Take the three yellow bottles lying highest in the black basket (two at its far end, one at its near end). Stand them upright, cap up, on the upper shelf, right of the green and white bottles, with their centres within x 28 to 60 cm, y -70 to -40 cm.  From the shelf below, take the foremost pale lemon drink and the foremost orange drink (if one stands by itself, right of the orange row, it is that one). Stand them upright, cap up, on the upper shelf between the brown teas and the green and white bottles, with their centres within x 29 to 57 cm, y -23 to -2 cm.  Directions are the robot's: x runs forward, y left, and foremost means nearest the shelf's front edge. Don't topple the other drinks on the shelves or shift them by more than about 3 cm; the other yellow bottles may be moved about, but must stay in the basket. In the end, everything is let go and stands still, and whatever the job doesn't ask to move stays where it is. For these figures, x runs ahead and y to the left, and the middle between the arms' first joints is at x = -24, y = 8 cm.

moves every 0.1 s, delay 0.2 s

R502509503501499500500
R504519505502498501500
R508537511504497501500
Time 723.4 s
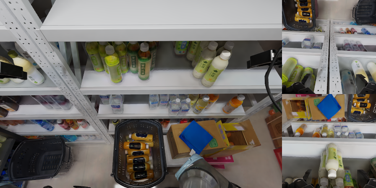C559 R590585325501587549400502498088 L405588316499588547400501495087

R512552515505496502500
R516571519508494503500
R520585522509493503500
R522596524511492504500
R523603524512491504500
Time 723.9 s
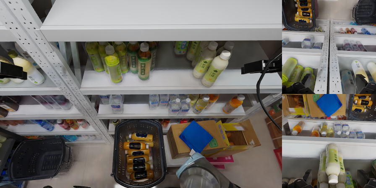C559 R594600329497584554400500494088 L405588316499588547400501495087

R523607523512491505500
R522609521513491505500
R521610519513491505500
R520610517514490505500
R519610515515490505500
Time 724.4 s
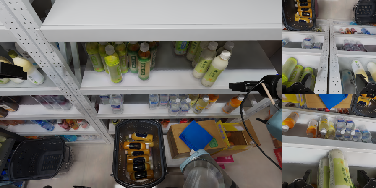C559 R601632337487577563401497484088 L405588316499588547400501495087

R518610513515490505500
R517610511516491505500
R515611510517491505500
R513611511518491505500
R511611512518491504500
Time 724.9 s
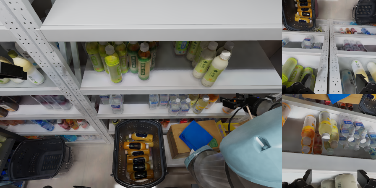C559 R608665342476565572404495473088 L405588316499588547400501495087

R509605513518493503500
R506600513518494502500
R505585511516496501500
R502573509514497501500
R501550506510498500500
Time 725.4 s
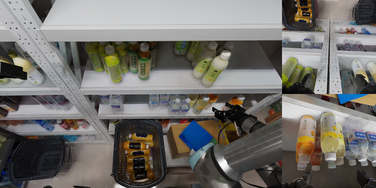C559 R611694345468551580406496465088 L405588316499588547400501495087

R500532503507499500500
R500517502504499500500
R500509501
R501504500
R501502500
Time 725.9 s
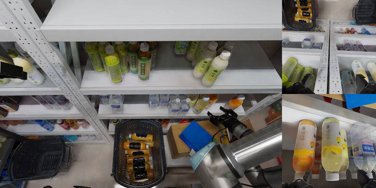C559 R611709347466542584407500462088 L405588316499588547400501495087

hold
hold
hold
hold
hold
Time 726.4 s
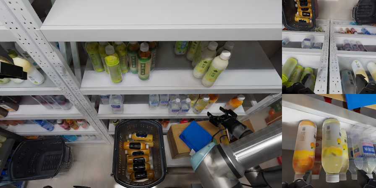C559 R611710347466542584407500462088 L405588316499588547400501495087

R498505505
R497511509500501500500
R492524520500502499500
R488536529499503500500
R484544539499503500500
R481549547499504500500
R480545547500503500500
R481540545
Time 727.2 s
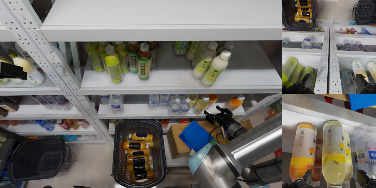C559 R609719355468543584406500465088 L405588316499588547400501495087

R483531539
R486523533
R490515523500500500460
R493510514500500500460
R496505508500500500460
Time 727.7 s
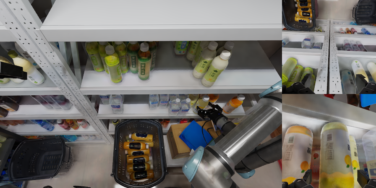C559 R605729366469543585406500466088 L405588316499588547400501495087

R497503504
R498502502500500500460
R499502500500500500460
R499496498500500500460
R500490495500500500460
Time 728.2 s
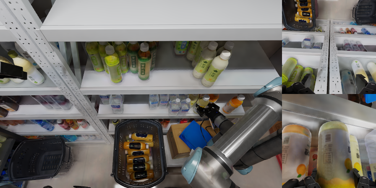C559 R604730369469542585406500466066 L405588316499588547400501495087

R504482485
R509474475
R515470462
R518470451
R518474450
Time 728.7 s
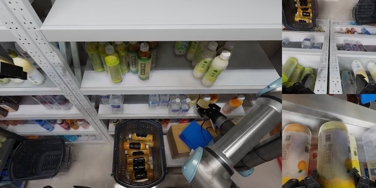C559 R605726365469543585406500466066 L405588316499588547400501495087

R517478452
R512484465
R508489477
R504492488
R502495494
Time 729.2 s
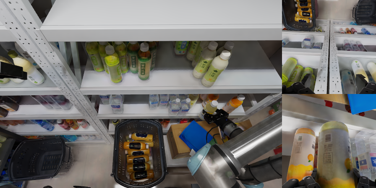C559 R609721353469543585406500466066 L405588316499588547400501495087

R501496497
R501497499
R501497499
R501498500
hold
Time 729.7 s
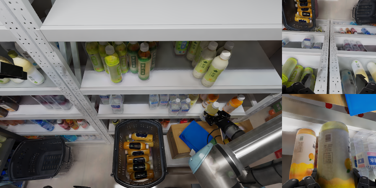C559 R610719350469542585406500466066 L405588316499588547400501495087

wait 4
R494492495497499500490
R489483490496498500490
R478468481492497500490
R470455474490496501490
R460440470487495501490
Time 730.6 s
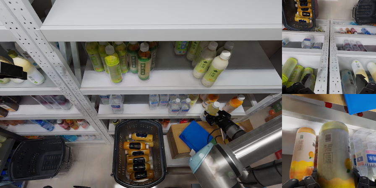C559 R609717349469544585406499466066 L405588316499588547400501495087

R452429467486494501490
R444421471486493500490
R438416476487493499490
R434414484489494498490
R432413490491496498490
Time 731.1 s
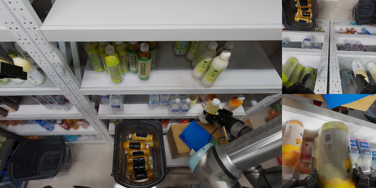C559 R597696341464555576408494461066 L405588316499588547400501495087

R431414497494497498490
R430413502497499498490
R429414506500500498490
R428414508503502498490
R428414510507503499490
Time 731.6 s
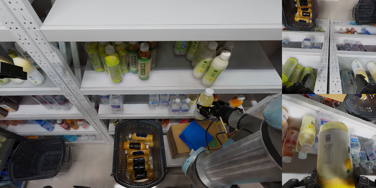C559 R576669340463561570410493458066 L405588316499588547400501495087

R427414510509504500490
R427418515512503501490
R427421519514503501490
R431436530514502502490
R435448540514502502490
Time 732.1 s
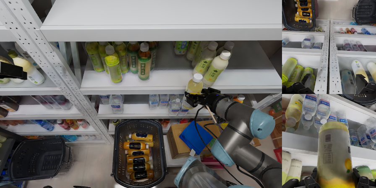C559 R557647343465556575408496460066 L405588316499588547400501495087

R441468556512502503490
R446483569510502503490
R455497571507501502490
R462507569505501501490
R471515557
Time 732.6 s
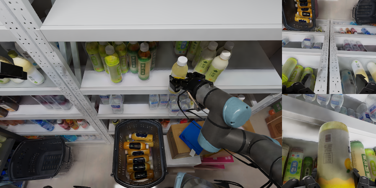C559 R538632356466546582408500462066 L405588316499588547400501495087

R478520546
R485522532
R490523522
R494518513
R497512507
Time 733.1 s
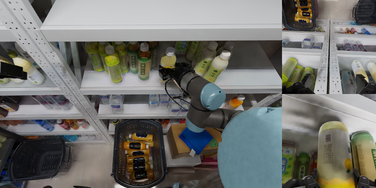C559 R529637373466542584407500462066 L405588316499588547400501495087

R499507504
R500504502
R500502501
hold
hold
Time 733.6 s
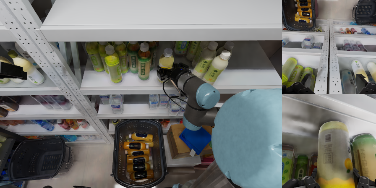C559 R529640375466542584407500462066 L405588316499588547400501495087

hold
hold
R500500500500500500522
R500500500500500500522
R500500500500500500522
R500500500500500500522
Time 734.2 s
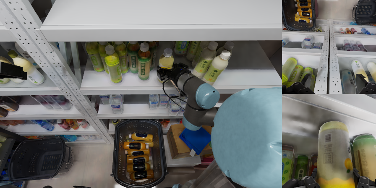C559 R529640375466542584407500463066 L405588316499588547400501495087

R504498491500500500522
R507496482499500500507
R513492467
R518489454
R528495450500502500500
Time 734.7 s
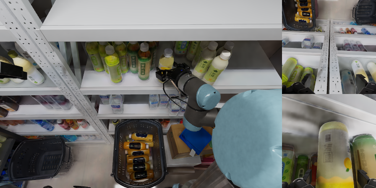C559 R529639373466542584407501462088 L405588316499588547400501495087

R536502450500504500500
R552516454500508500500
R566528458499511500500
R579538463498515500500
R587545467496517499500
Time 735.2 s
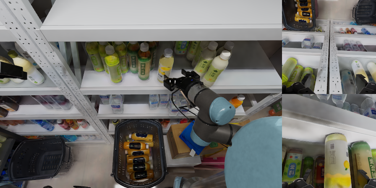C559 R539639360469543585406501465088 L405588316499588547400501495087

R593549471495518499500
R596551475495518499500
R598552478495517500500
R600552481495517500500
R600552485495515500500
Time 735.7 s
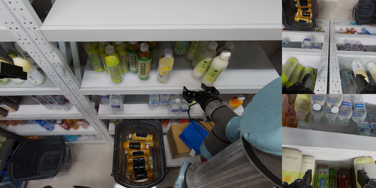C559 R565652351484546587402501482088 L405588316499588547400501495087

R600553487496514501500
R599555490497512501500
R599556493498510501500
R598558496499509501500
R598560498501507501500
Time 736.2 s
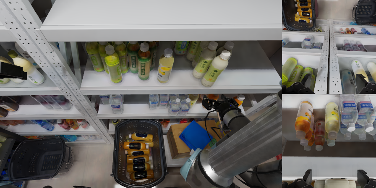C559 R596668347498550587400500497088 L405588316499588547400501495087

R597561499502506501500
R596563500503506500500
R595564500504505500500
R594565500505505500500
R589562500506504500500
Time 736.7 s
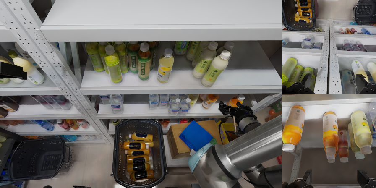C559 R625686347504549587400500505088 L405588316499588547400501495087

R583559499506504500500
R570550499505503500500
R559543499504503499500
R540530499503502500500
R525519499
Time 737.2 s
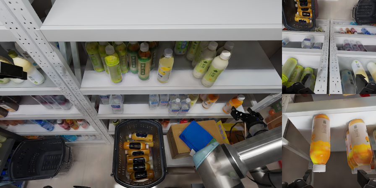C559 R651704348508544589400500509088 L405588316499588547400501495087

R514510499
R507505499
R503503499
hold
hold
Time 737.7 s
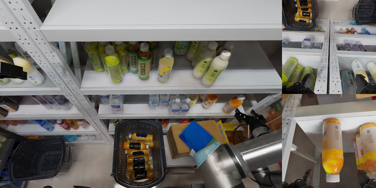C559 R660710348510542590401500511088 L405588316499588547400501495087

hold
hold
hold
hold
hold
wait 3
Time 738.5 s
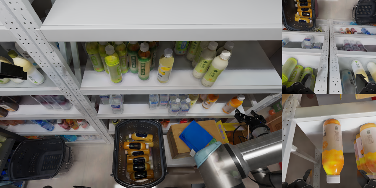C559 R660710347509542590401500511088 L405588316499588547400501495087

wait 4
R501507506
R501514511
R502526523
R502538532499500500500
R503544542
R504548549
R504544549
R503538547
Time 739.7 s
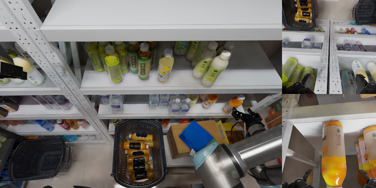C559 R661718355510543590401500511088 L405588316499588547400501495087

R502530540
R502523534
R501516523500499500460
R500511514500499500460
R500507507500499500460
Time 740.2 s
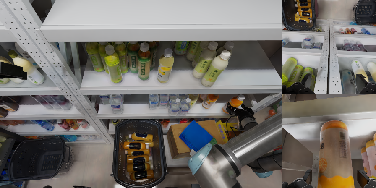C559 R662728369510543590401500511088 L405588316499588547400501495087

R499505503
R499504501500500501460
R499504500500500501460
R499498497499500501460
R499492495499500501460
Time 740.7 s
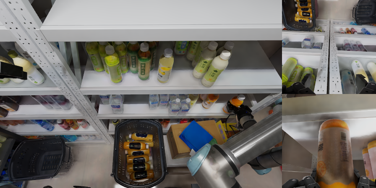C559 R662729371509543590400501510067 L405588316499588547400501495087

R497484484
R497476474
R497471461
R495471449
R495475447
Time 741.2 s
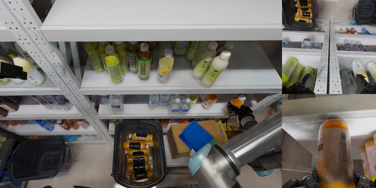C559 R661726367509544590400500510066 L405588316499588547400501495087

R495478448
R496484462
R497490475
R498494486
R499496493
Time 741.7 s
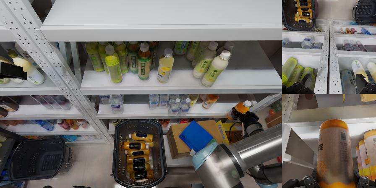C559 R660720353509544590400500510066 L405588316499588547400501495087

R500497496
R500498498
R500498499
hold
hold
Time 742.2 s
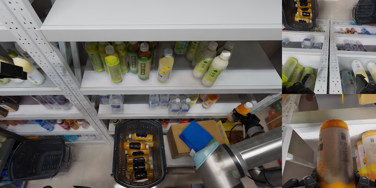C559 R660719351509543590400500510066 L405588316499588547400501495087

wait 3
R494492496499500501490
R487484492498500501490
R474469484496499502490
R464458477494498503490
R451443473492497504490
R442432472491497504490
R435425475490497504490
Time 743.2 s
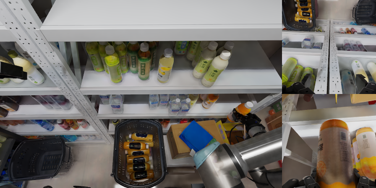C559 R653710347507547588400499509066 L405588316499588547400501495087

R430420478490496503490
R426419484491496502490
R423418488492496501490
R420420494494496500490
R419421499495496499490
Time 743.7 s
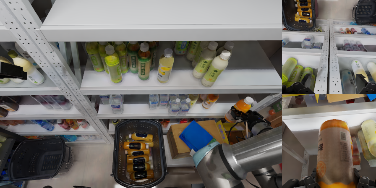C559 R636689341503554584400496506066 L405588316499588547400501495087

R417422504497495498490
R417423507498495498490
R415425508500494497490
R414426509501494497490
R411428508504493498490
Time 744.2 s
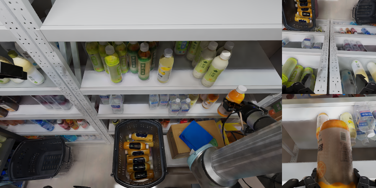C559 R612664341500558581400498501066 L405588316499588547400501495087

R409430508506493498490
R407435512509491499490
R405439517511489500490
R409451528512488501490
R413461539512487502490
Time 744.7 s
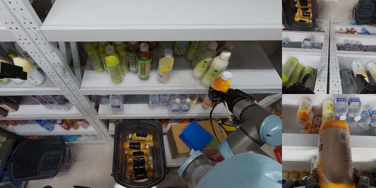C559 R585643344495554584400500494066 L405588316499588547400501495087

R427476554511489502490
R439488565509491502490
R455500569506494502490
R466508570504496501490
R477516560502498501490
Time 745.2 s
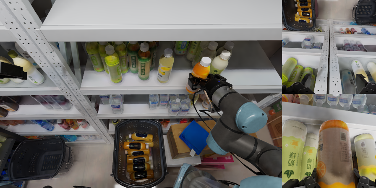C559 R562632357484544588402500482066 L405588316499588547400501495087

R484521550
R490523535
R493524524
R496519514
R498513508
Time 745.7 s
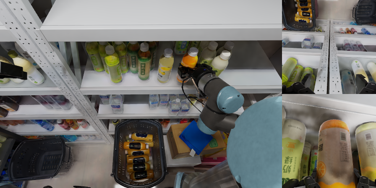C559 R554636374481542589402500479066 L405588316499588547400501495087

R499508504
R500504502
R500502501
R500502501
hold
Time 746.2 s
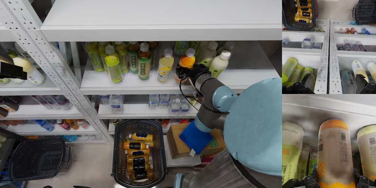C559 R554639376481542589402500479066 L405588316499588547400501495087

hold
hold
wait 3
R501501499500500500522
R501501499500500500522
R501501499500500500522
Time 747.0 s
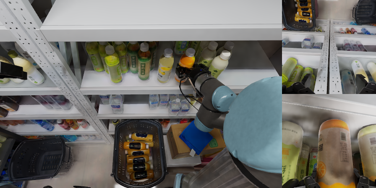C559 R554639376481542589402500479066 L405588316499588547400501495087

R500501499499500500522
R502499490499500500522
R504496480500500500507
R507491465
R510488454
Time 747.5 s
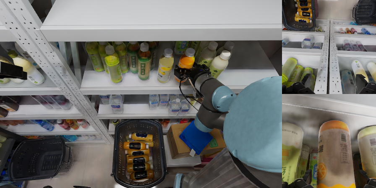C559 R554640376481542589402500479088 L405588316499588547400501495087

R505499451498503502500
R500511451495507504500
R490533451489512507500
R483552451485516510500
R475570450480520513491
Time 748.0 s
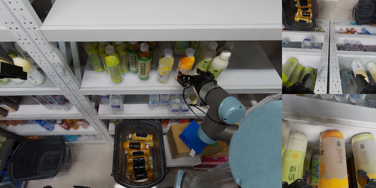C559 R555639363483543588402498482088 L405588316499588547400501495087

R471583450477522515491
R468594452475524516491
R467599455474525516490
R466604461475526516495
R466606465475527515500
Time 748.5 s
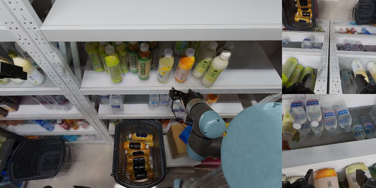C559 R548661349493560580402483504081 L405588316499588547400501495087

R466608470476528514500
R466609474477528513500
R466610477478528512500
R466611478480528512500
R466611479481529511500
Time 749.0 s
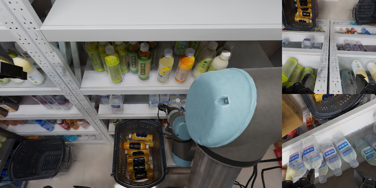C559 R537696339503580560413473540079 L405588316499588547400501495087

R466611480482529511500
R466611480483529510500
R466611480483529510500
R466611480484529510500
R466611480485529509500
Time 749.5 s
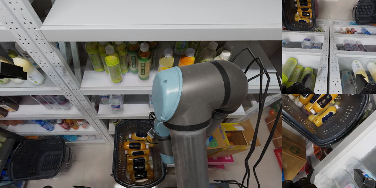C559 R528726333507590543430474567079 L405588316499588547400501495087

R466611480485529509500
R465611480486529509500
R465611479486529509500
R465611479486530508500
R465611479487530508500
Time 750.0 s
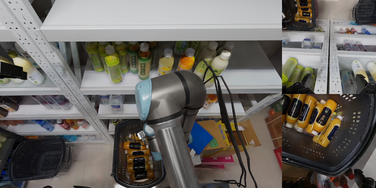C559 R518760328509596526456481588079 L405588316499588547400501495087

R465611479487530508500
R466605479488529507500
R468599480488527507500
R472584483490523506500
R477571485491520505500
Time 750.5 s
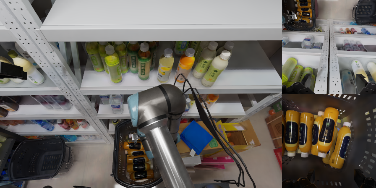C559 R507793322506599510487491599079 L405588316499588547400501495087

R484549490494514503500
R490531493496509502500
R494517496498505501500
R496508498
R498503499
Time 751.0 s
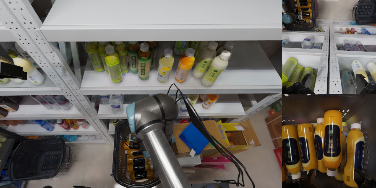C559 R501813318503600500506499600079 L405588316499588547400501495087

R498501499
hold
hold
hold
hold
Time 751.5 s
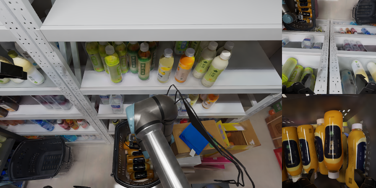C559 R500814317502600500507500600079 L405588316499588547400501495087

hold
R495507501
R490515502
R480531503
R473544504
R467558504501500500500
R465568504
R469568504
R475565503
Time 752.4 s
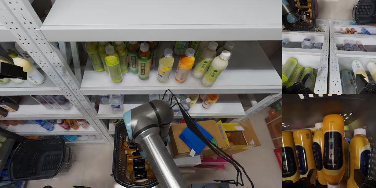C559 R494824318502600500507500600079 L405588316499588547400501495087

R482555502
R488546502
R493536501
R497529501
R499520500501500499460
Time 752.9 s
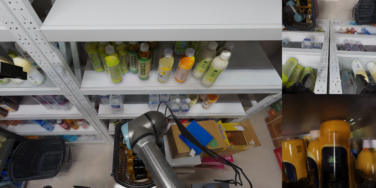C559 R486843319502600501507499600079 L405588316499588547400501495087

R500513500501500499460
R500507500500500499460
R500503500
R501495500500500500460
R501489497500500500460
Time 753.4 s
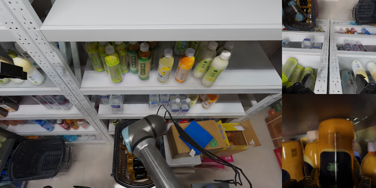C559 R486848320502600502507498600067 L405588316499588547400501495087

R503475495500500500460
R503462494500500500460
R504445491
R505432487
R508421481501499500490
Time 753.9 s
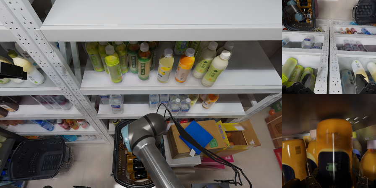C559 R487843318503600501507499600063 L405588316499588547400501495087

R510413476
R511412479502497498490
R512414482503496497490
R512424488503495496490
R511433493504495496490
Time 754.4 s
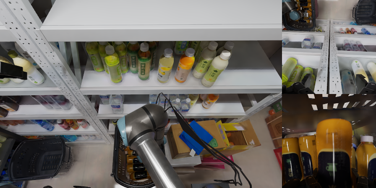C559 R489821312503600501506498600063 L405588316499588547400501495087

R508452497503496497490
R505469499502498499490
R502482501
R501490501
R500494502
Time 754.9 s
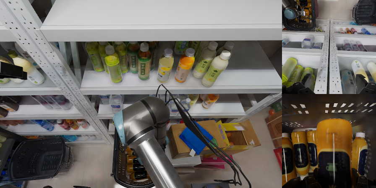C559 R492803309507600504502496600063 L405588316499588547400501495087

R500496502
R500497502
R500498502
hold
hold
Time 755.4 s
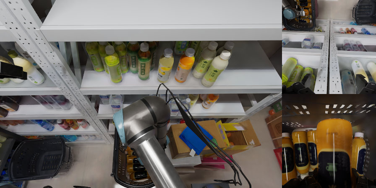C559 R492801310506600505502495600063 L405588316499588547400501495087

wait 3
R502489502501498498490
R504477504503496497490
R513456507505492495490
R521439510507490493490
R535424514508488492490
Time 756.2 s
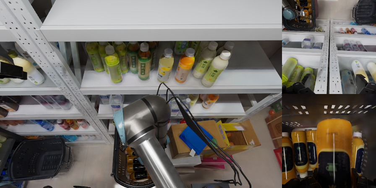C559 R493799311507600506500494600063 L405588316499588547400501495087

R547414516509486491490
R559410518509486490490
R567408518510486490490
R573409518509486489490
R577410518509487489490
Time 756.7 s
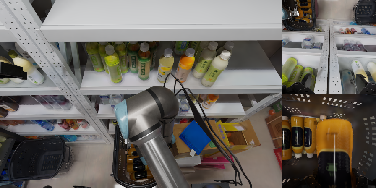C559 R504777315514598515487486598063 L405588316499588547400501495087

R580412518509487489490
R582413517509487489490
R583414517509488489490
R584415516509488488490
R585415516509489488490
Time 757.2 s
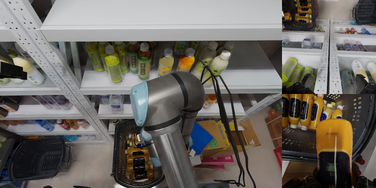C559 R526750321521594527471479593063 L405588316499588547400501495087

R585416516509489487490
R586416515510490486490
R586416515510490486490
R586415514510490485490
R586415514510491485490
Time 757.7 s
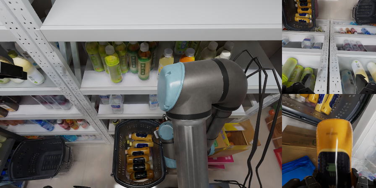C559 R552724327528588539457475587063 L405588316499588547400501495087

R585415513511491484490
R585416513511491483490
R586416512512491482490
R586416512512491481490
R586416511513491480490
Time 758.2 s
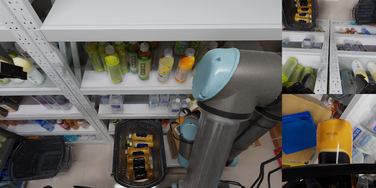C559 R580696332537576553444473578063 L405588316499588547400501495087

R586415511513492479490
R586415511514492478490
R587415511514492477490
R587416512514492476490
R588417512514491475490
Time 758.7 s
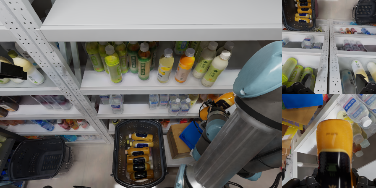C559 R606671337546559567432475569063 L405588316499588547400501495087

R589418514514490474490
R590419516515490474490
R591424521515488474490
R592429525514487474490
R593443537514486476490
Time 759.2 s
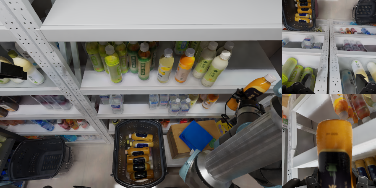C559 R630649341550538578421483559063 L405588316499588547400501495087

R593456547513484477490
R586474561511485482490
R579488573509486485490
R563500575506490490490
R550508575504494494490
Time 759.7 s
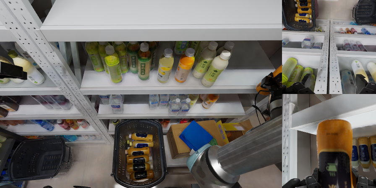C559 R658633354544514589411496545063 L405588316499588547400501495087

R535516564502497497490
R526520553
R516523538
R510524525
R506519515
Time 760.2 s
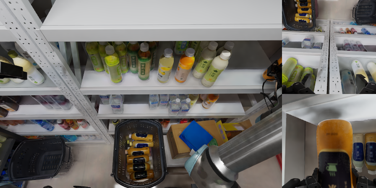C559 R673635374539507592408500539063 L405588316499588547400501495087

R503513508
R501508505
R500505503
R500503502
R499503501
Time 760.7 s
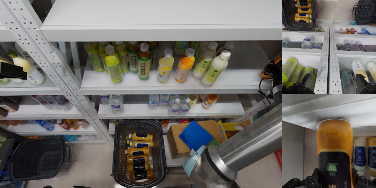C559 R675639379539507592408500539063 L405588316499588547400501495087

R499503500
R499502500
R499502500
R499502500
R499502500
R499502500
R499502500
R500502500
R500502500
R500502500
R499502499499499501525
R499502499499499501525
R499502499499499501525
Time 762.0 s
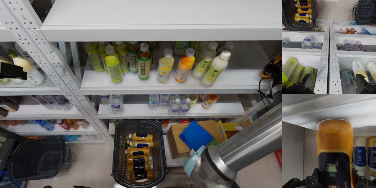C559 R675640379539506592408500539063 L405588316499588547400501495087

R500502499499500501525
R496501490500500501525
R492499481500500500510
R485497464
R479496450
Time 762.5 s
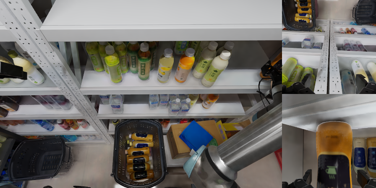C559 R674641379539508592408500539088 L405588316499588547400501495087

R466502441496500499500
R455508435493500498500
R440520436487499497487
R428530439482498496487
R419541445478496495487
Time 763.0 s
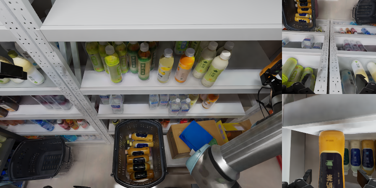C559 R667642364539510592408501539088 L405588316499588547400501495087

R413548451475495495490
R410555458473493495493
R409559465471492495500
R409565473470489494500
R409569479470488494500
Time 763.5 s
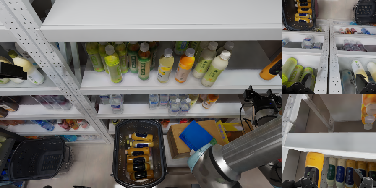C559 R643655348536529589407514533075 L405588316499588547400501495087

R411574485470486494500
R412577489470485494500
R414579491471483494500
R415580493471483493500
R416581493472482493500
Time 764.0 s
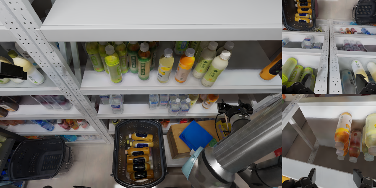C559 R616676343528553580405527515075 L405588316499588547400501495087

R417582493473481492500
R418583492475481492500
R419583492476481491500
R420584491477481491500
R421584490478481491500
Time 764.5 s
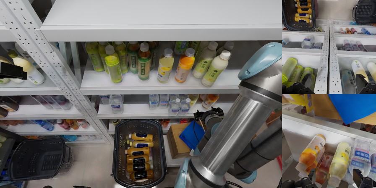C559 R591701341518573566407535488075 L405588316499588547400501495087

R422585490479480490500
R422585489480480490500
R422585488481480490500
R423585488482480489500
R423585487483480489500
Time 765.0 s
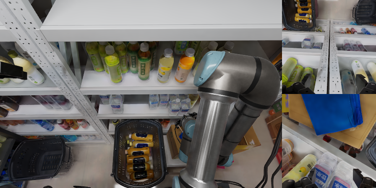C559 R567726338514585551416537461075 L405588316499588547400501495087

R423585487483480489500
R423585487484480489500
R423585488485480489500
R424585488485480489500
R424585489486480489500
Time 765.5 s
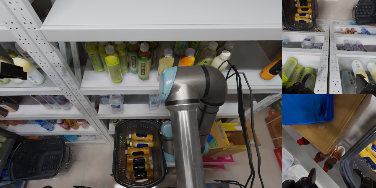C559 R541755334515592536432536436075 L405588316499588547400501495087

R424585491486480489500
R423585493486479489500
R423584495486479489500
R422584497486479488500
R422584499486478488500
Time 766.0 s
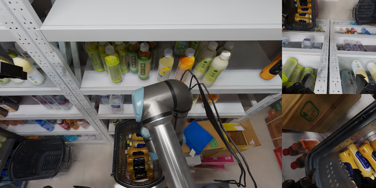C559 R520778332519595527450533420075 L405588316499588547400501495087

R422583501486478488500
R426579501487479489500
R430574502488480490500
R440562502490483492500
R450552502491486493500
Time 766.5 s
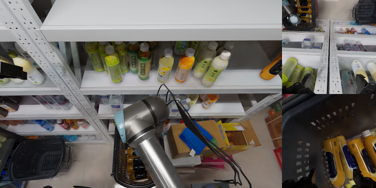C559 R497804332525595518473525407075 L405588316499588547400501495087

R465535501494491495500
R478522500496494497500
R488512500498497498500
R494506500
R498502500
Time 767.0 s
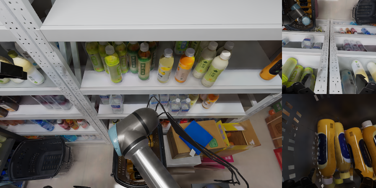C559 R484818332529595514487518402075 L405588316499588547400501495087

hold
hold
hold
hold
R507505503
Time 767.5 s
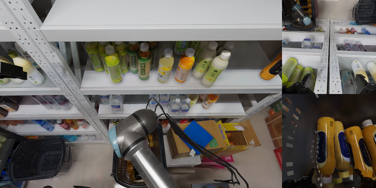C559 R483819332530594513488517402075 L405588316499588547400501495087

R514511505
R526523509
R537533514
R545545516
R551553518
R547554517
R542552515
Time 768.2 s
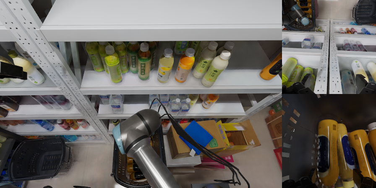C559 R491827335530594513489517402075 L405588316499588547400501495087

R532545512
R525538510
R518531507
R513525505
R509517504501499500460
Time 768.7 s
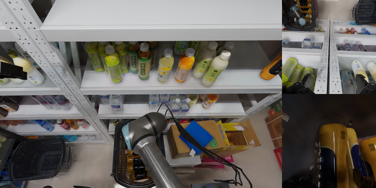C559 R502841339530594513489517402075 L405588316499588547400501495087

R505511502501499500460
R503506502500499500460
R502503501
R499495500500500501460
R497487499500501500460
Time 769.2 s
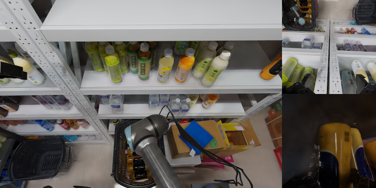C559 R504846340530594514489518402064 L405588316499588547400501495087

R494474494500501500460
R491461491500501501460
R491445483
R494433475
R496423467502501501490
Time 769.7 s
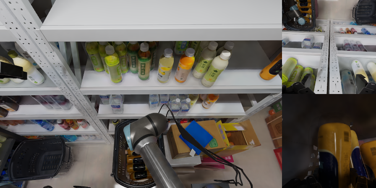C559 R504842338530594513489517402061 L405588316499588547400501495087

R497416461503502501490
R496415464505504502490
R494415468507506503490
R494424476507507503490
R494433482508508503490
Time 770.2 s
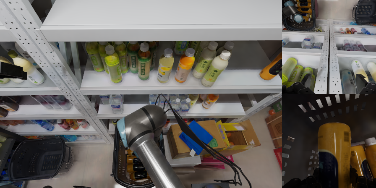C559 R502820328529594514487519403062 L405588316499588547400501495087

R496452489506506503490
R497469494504504502490
R498482498503503501490
R499490500
R499494501
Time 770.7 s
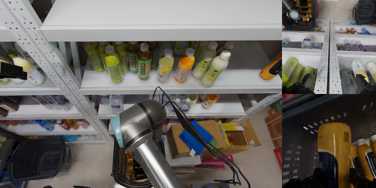C559 R501802322528594518480524405062 L405588316499588547400501495087

R499496502
R499498502
R499499502
hold
hold
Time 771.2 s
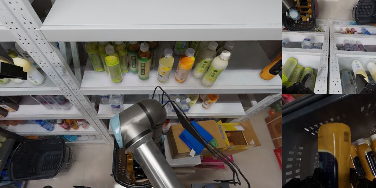C559 R501800322528594519479526406062 L405588316499588547400501495087

hold
R500489499502502501490
R501477498505505502490
R506455496509510503490
R510437495513514505490
R520420494517518506490
R529408493520521506490
R539401492521523507490
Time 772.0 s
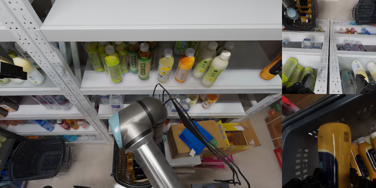C559 R502791322527593524472531409062 L405588316499588547400501495087

R547398492522524507490
R555398492522525507490
R560399492522525507490
R564401492522526507490
R566402492522525507490
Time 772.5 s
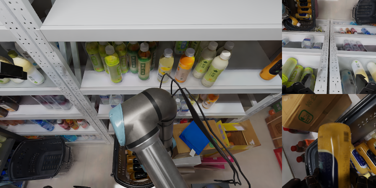C559 R513762320528588537450547427062 L405588316499588547400501495087

R568403492521525507490
R569404493521525507490
R570405494521525507490
R571406495521525508490
R572406497522525508490
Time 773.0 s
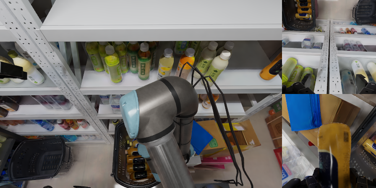C559 R535729319533580550428556458062 L405588316499588547400501495087

R573407498522525508490
R574408501523525507490
R575409503523524507490
R577410508524524507490
R578411511524523507490
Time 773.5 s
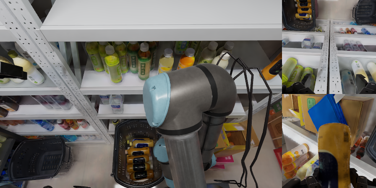C559 R554704319540572557418556488062 L405588316499588547400501495087

R578414517525521508490
R579416521525520507490
R580418524526518507490
R581419527527516507490
R582420529528512507490
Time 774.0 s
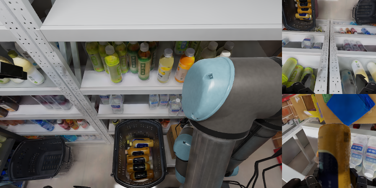C559 R580675325550559564415546525061 L405588316499588547400501495087

R583421531529509507490
R584423533530505506490
R585425535530502506490
R587429539530498505490
R588433542530495505490
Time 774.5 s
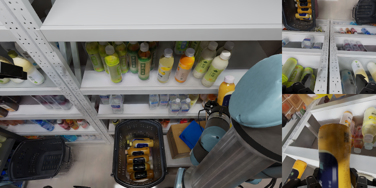C559 R604652335553542574415528545061 L405588316499588547400501495087

R590444548529491506490
R591455554527488506490
R584473563523487506490
R578487571518487505490
R562500571512490504490
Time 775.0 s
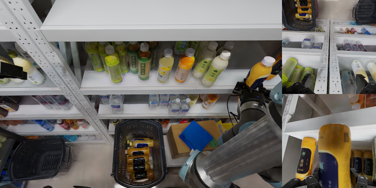C559 R628635348546523586411510545062 L405588316499588547400501495087

R549508570507494502490
R535516559504497502490
R524521550
R516524535
R510525524
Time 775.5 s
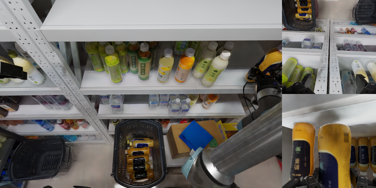C559 R646634369537513592407501538062 L405588316499588547400501495087

R506520514
R503514508
R501508504
R500505502
R500502501
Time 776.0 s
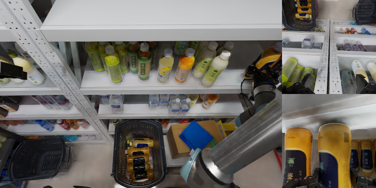C559 R650640376537513592407500538062 L405588316499588547400501495087

hold
hold
hold
hold
R500501499499499500526
R500501499499499500526
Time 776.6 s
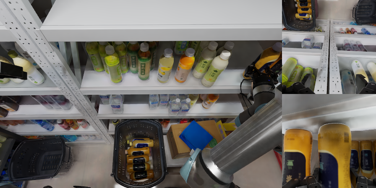C559 R650641376537512592407500537062 L405588316499588547400501495087

R500500499499499500526
R500500499500500500526
R496499489500500500526
R492497480500500500511
R485496463
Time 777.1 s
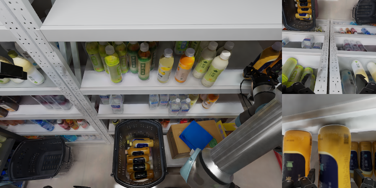C559 R650641376537513592407500537088 L405588316499588547400501495087

R479494449
R466502441495499498500
R456511438490498497500
R440527441483495495478
R429540444477493494478
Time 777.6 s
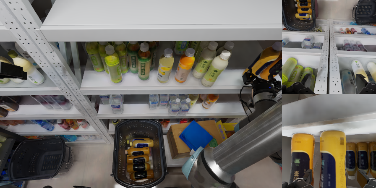C559 R643642363536515592407502536088 L405588316499588547400501495087

R420553451472490493478
R415563456469488493490
R414572464467485493486
R414577469466483493500
R415582473466481493500
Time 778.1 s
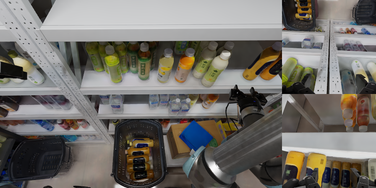C559 R624654349531534589405514527065 L405588316499588547400501495087

R417586475466479493500
R418587475467478492500
R419588474468477492500
R420588472469477492500
R421588469470477492500
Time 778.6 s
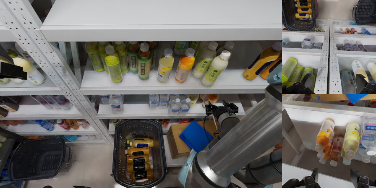C559 R598679341518562576404527501066 L405588316499588547400501495087

R423588467472476492500
R424588465473476492500
R426588463474475491500
R427588462475475491500
R428588460476475491500
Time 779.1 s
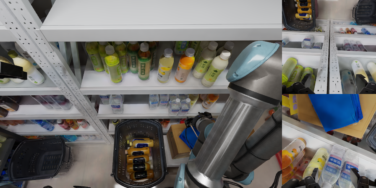C559 R575706332507582557410530469066 L405588316499588547400501495087

R429588459477475491500
R430588458479474491500
R430588456480474491500
R431588455481474492500
R432589454481474492500
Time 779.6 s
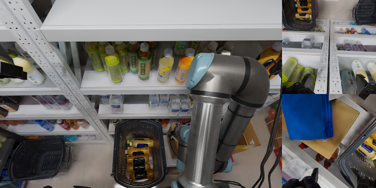C559 R553733320503593536424526440066 L405588316499588547400501495087

R433589453482475492500
R434589453483475492500
R435588452484474491500
R435588452485474491500
R436588451486474492500
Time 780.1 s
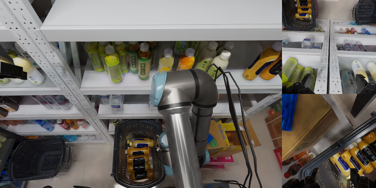C559 R532760307504598518446517418066 L405588316499588547400501495087

R436588451486474492500
R436587450486474492500
R436587449487474492500
R437587449487474492500
R437587448488474492500
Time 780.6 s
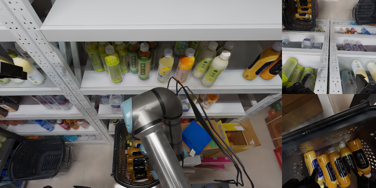C559 R512787292509600504471507404066 L405588316499588547400501495087

R440582450489476493500
R443578452489477493500
R451566459491480494500
R458556465492483495500
R471538476495488497500
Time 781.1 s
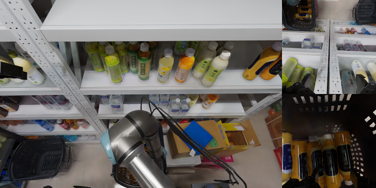C559 R494812277517598495497495400066 L405588316499588547400501495087

R482524485497493498500
R490512492498496499500
R495506496
R497502498
R498501499
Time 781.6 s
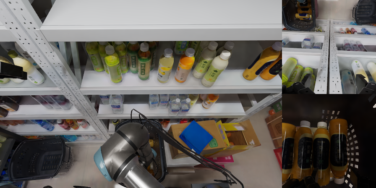C559 R486824270522597492509490401066 L405588316499588547400501495087

hold
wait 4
R507505498
R513511496
R524523492
R533533489
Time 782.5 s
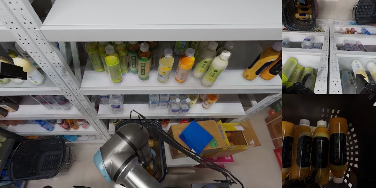C559 R486825269522597492510489401066 L405588316499588547400501495087

R539544487501499500500
R542552485
R538552487
R533551488
R525543491
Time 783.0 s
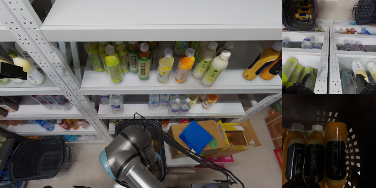C559 R496836265522597492510490401066 L405588316499588547400501495087

R519537494
R514530496
R510524498
R507517499
R504510500
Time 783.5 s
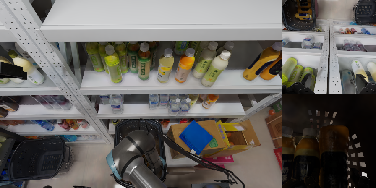C559 R502847263522597492511490401066 L405588316499588547400501495087

R502506500500500500460
R501503500500500500460
R501502500500500500460
hold
R501501500500500500460
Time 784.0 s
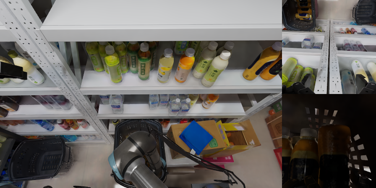C559 R503851263521597493511490401063 L405588316499588547400501495087

R501501500500500500460
R501500501500500500460
R501500501
R501494501
R500487502
R499475506501501501490
R498465511502501502490
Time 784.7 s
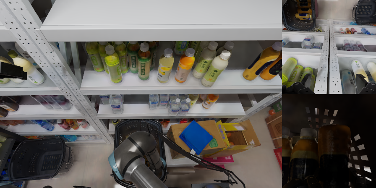C559 R503850263521597493511490401059 L405588316499588547400501495087

R497459522504502505490
R496456533506503508490
R497464544507504510490
R498473553508504511490
R499488555506503509490
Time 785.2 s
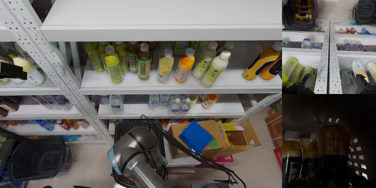C559 R503841267518598495510493401059 L405588316499588547400501495087

R500500555505502507490
R500509546503502504490
R500514537502501502490
R501513524501501501516
R501510514501500500516
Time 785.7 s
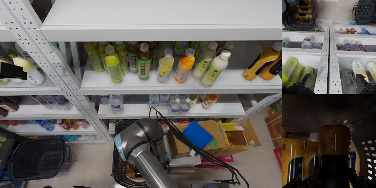C559 R502838282509600500507499400059 L405588316499588547400501495087

R500512508500500500516
R500515504500500499516
R499518502500500499516
R499521501
R499517501500500498460
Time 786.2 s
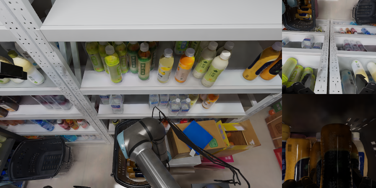C559 R502841287509600500507500400073 L405588316499588547400501495087

R500512500500500499460
R500507500500500499460
R500504500
R499495501501500500460
R498488502501500500460
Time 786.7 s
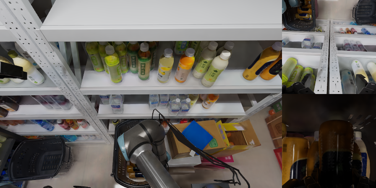C559 R502846286510599500507499400065 L405588316499588547400501495087

R497474504501500500460
R496461506501500500460
R496444511
R496431515
R497420521501501500490
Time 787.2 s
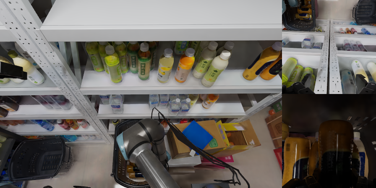C559 R502841287510599500507500400062 L405588316499588547400501495087

R498412525502502500490
R499412526503504501490
R500414526505506502490
R501425523505507502490
R502434520506507502490
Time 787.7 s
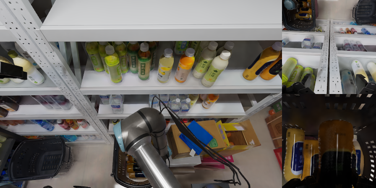C559 R501818292510599501506501400062 L405588316499588547400501495087

R502454514504505501490
R501470510503504501490
R501483506502502501490
R500491504
R500495503
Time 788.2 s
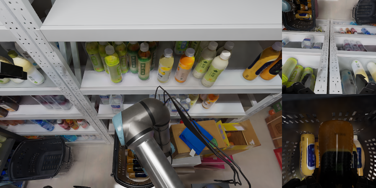C559 R501800297509599505500505400062 L405588316499588547400501495087

R500497503
R500498502
R500499502
hold
hold
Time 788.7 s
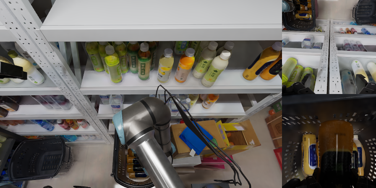C559 R501799298508599506499506400062 L405588316499588547400501495087

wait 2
R500489502502503500490
R501477505504506501490
R504455510508512503490
R507437514512516504490
R515419518515521505490
R522407521518524505490
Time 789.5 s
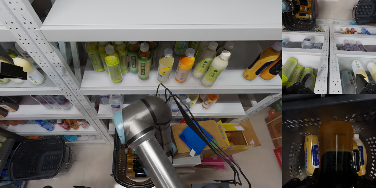C559 R501794299507599509494509401062 L405588316499588547400501495087

R530399523519527506490
R537395523520528506490
R543394523520528506490
R547394523521529506490
R551395522521529506490
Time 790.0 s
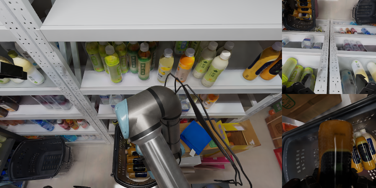C559 R508766306506597525469526408062 L405588316499588547400501495087

R554396522521529506490
R557398521522528506490
R558398521522528506490
R560399520523528506490
R562400520523528506490
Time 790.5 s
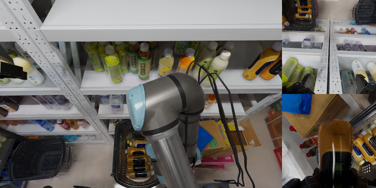C559 R523735313510590543442541429062 L405588316499588547400501495087

R563401519524528507490
R565401519524528507490
R567403519525528507490
R568403519526528507490
R570405520527527507490
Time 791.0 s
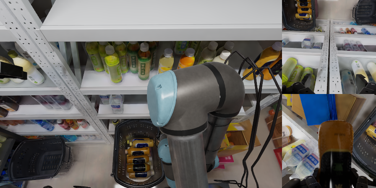C559 R542705320520578560423550460062 L405588316499588547400501495087

R572407521528527508490
R574409522528526508490
R576410523529526509490
R578412524529524509490
R579414524530523510490
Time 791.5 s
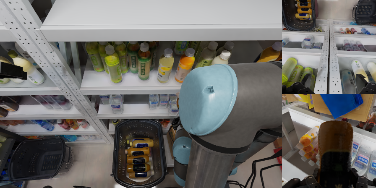C559 R565673328534560573412548502062 L405588316499588547400501495087

R582417525531520511490
R584419525532518511490
R586424531532512512490
R588429536533507513490
R587440547532500513490
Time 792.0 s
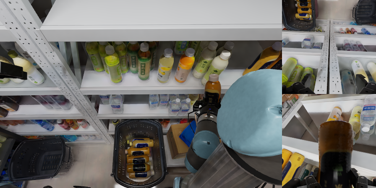C559 R587651335544542579411533532062 L405588316499588547400501495087

R586450557532493513490
R578466569527490510490
R571481578522488508490
R556496578515490505490
R544506575509493503490
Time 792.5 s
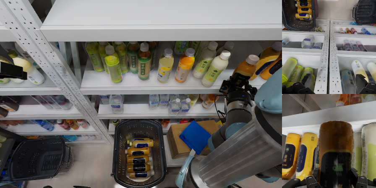C559 R612634351540520590408508539062 L405588316499588547400501495087

R531514563505496502490
R522520552502498501490
R514523537
R509524525
R505519515
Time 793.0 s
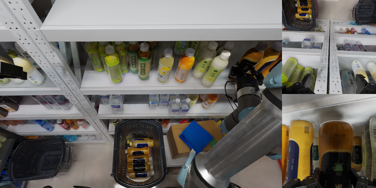C559 R625635373533512594406502533062 L405588316499588547400501495087

R502513508
R500508504
R500504502
R499502501
hold
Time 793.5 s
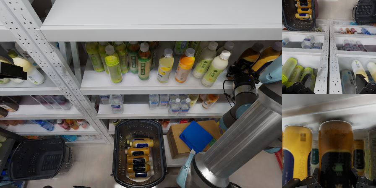C559 R627640377533512594406502533062 L405588316499588547400501495087

hold
hold
R500501500500500500526
R500502500500500500526
R500501500500500500526
R500501500500500500526
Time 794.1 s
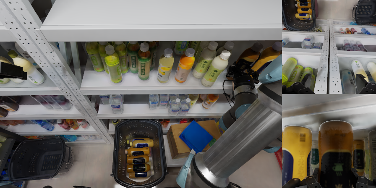C559 R627640377533512594406502533062 L405588316499588547400501495087

R497500491500500500526
R493498481500500500510
R487497462
R482495446
R477492433
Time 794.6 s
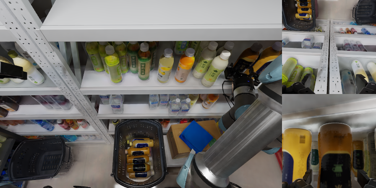C559 R625641374532512594405501533088 L405588316499588547400501495087

R474489425
R475486431
R478483439
R484486457
R490489473
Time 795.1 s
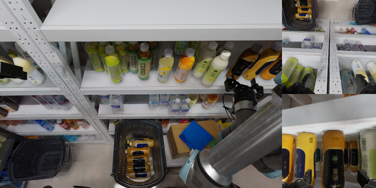C559 R619639356532512594405501533088 L405588316499588547400501495087

R494493485
R497496493
R499497496
R500498498
R500498499
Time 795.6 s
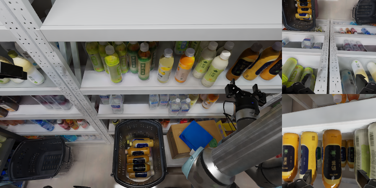C559 R616636348532512594405501533088 L405588316499588547400501495087

hold
hold
hold
hold
hold
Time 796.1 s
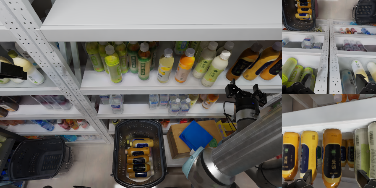C559 R616635347533512594405502533088 L405588316499588547400501495087

hold
hold
hold
hold
hold
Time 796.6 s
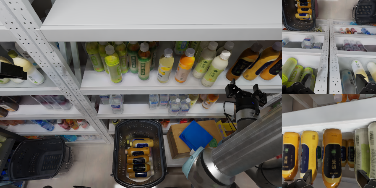C559 R616635347533512594406502533088 L405588316499588547400501495087

hold
hold
hold
hold
hold
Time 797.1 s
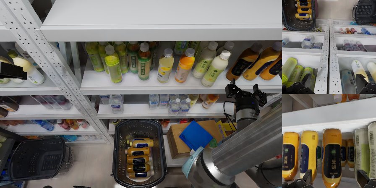C559 R616635347533512594406502533088 L405588316499588547400501495087

done
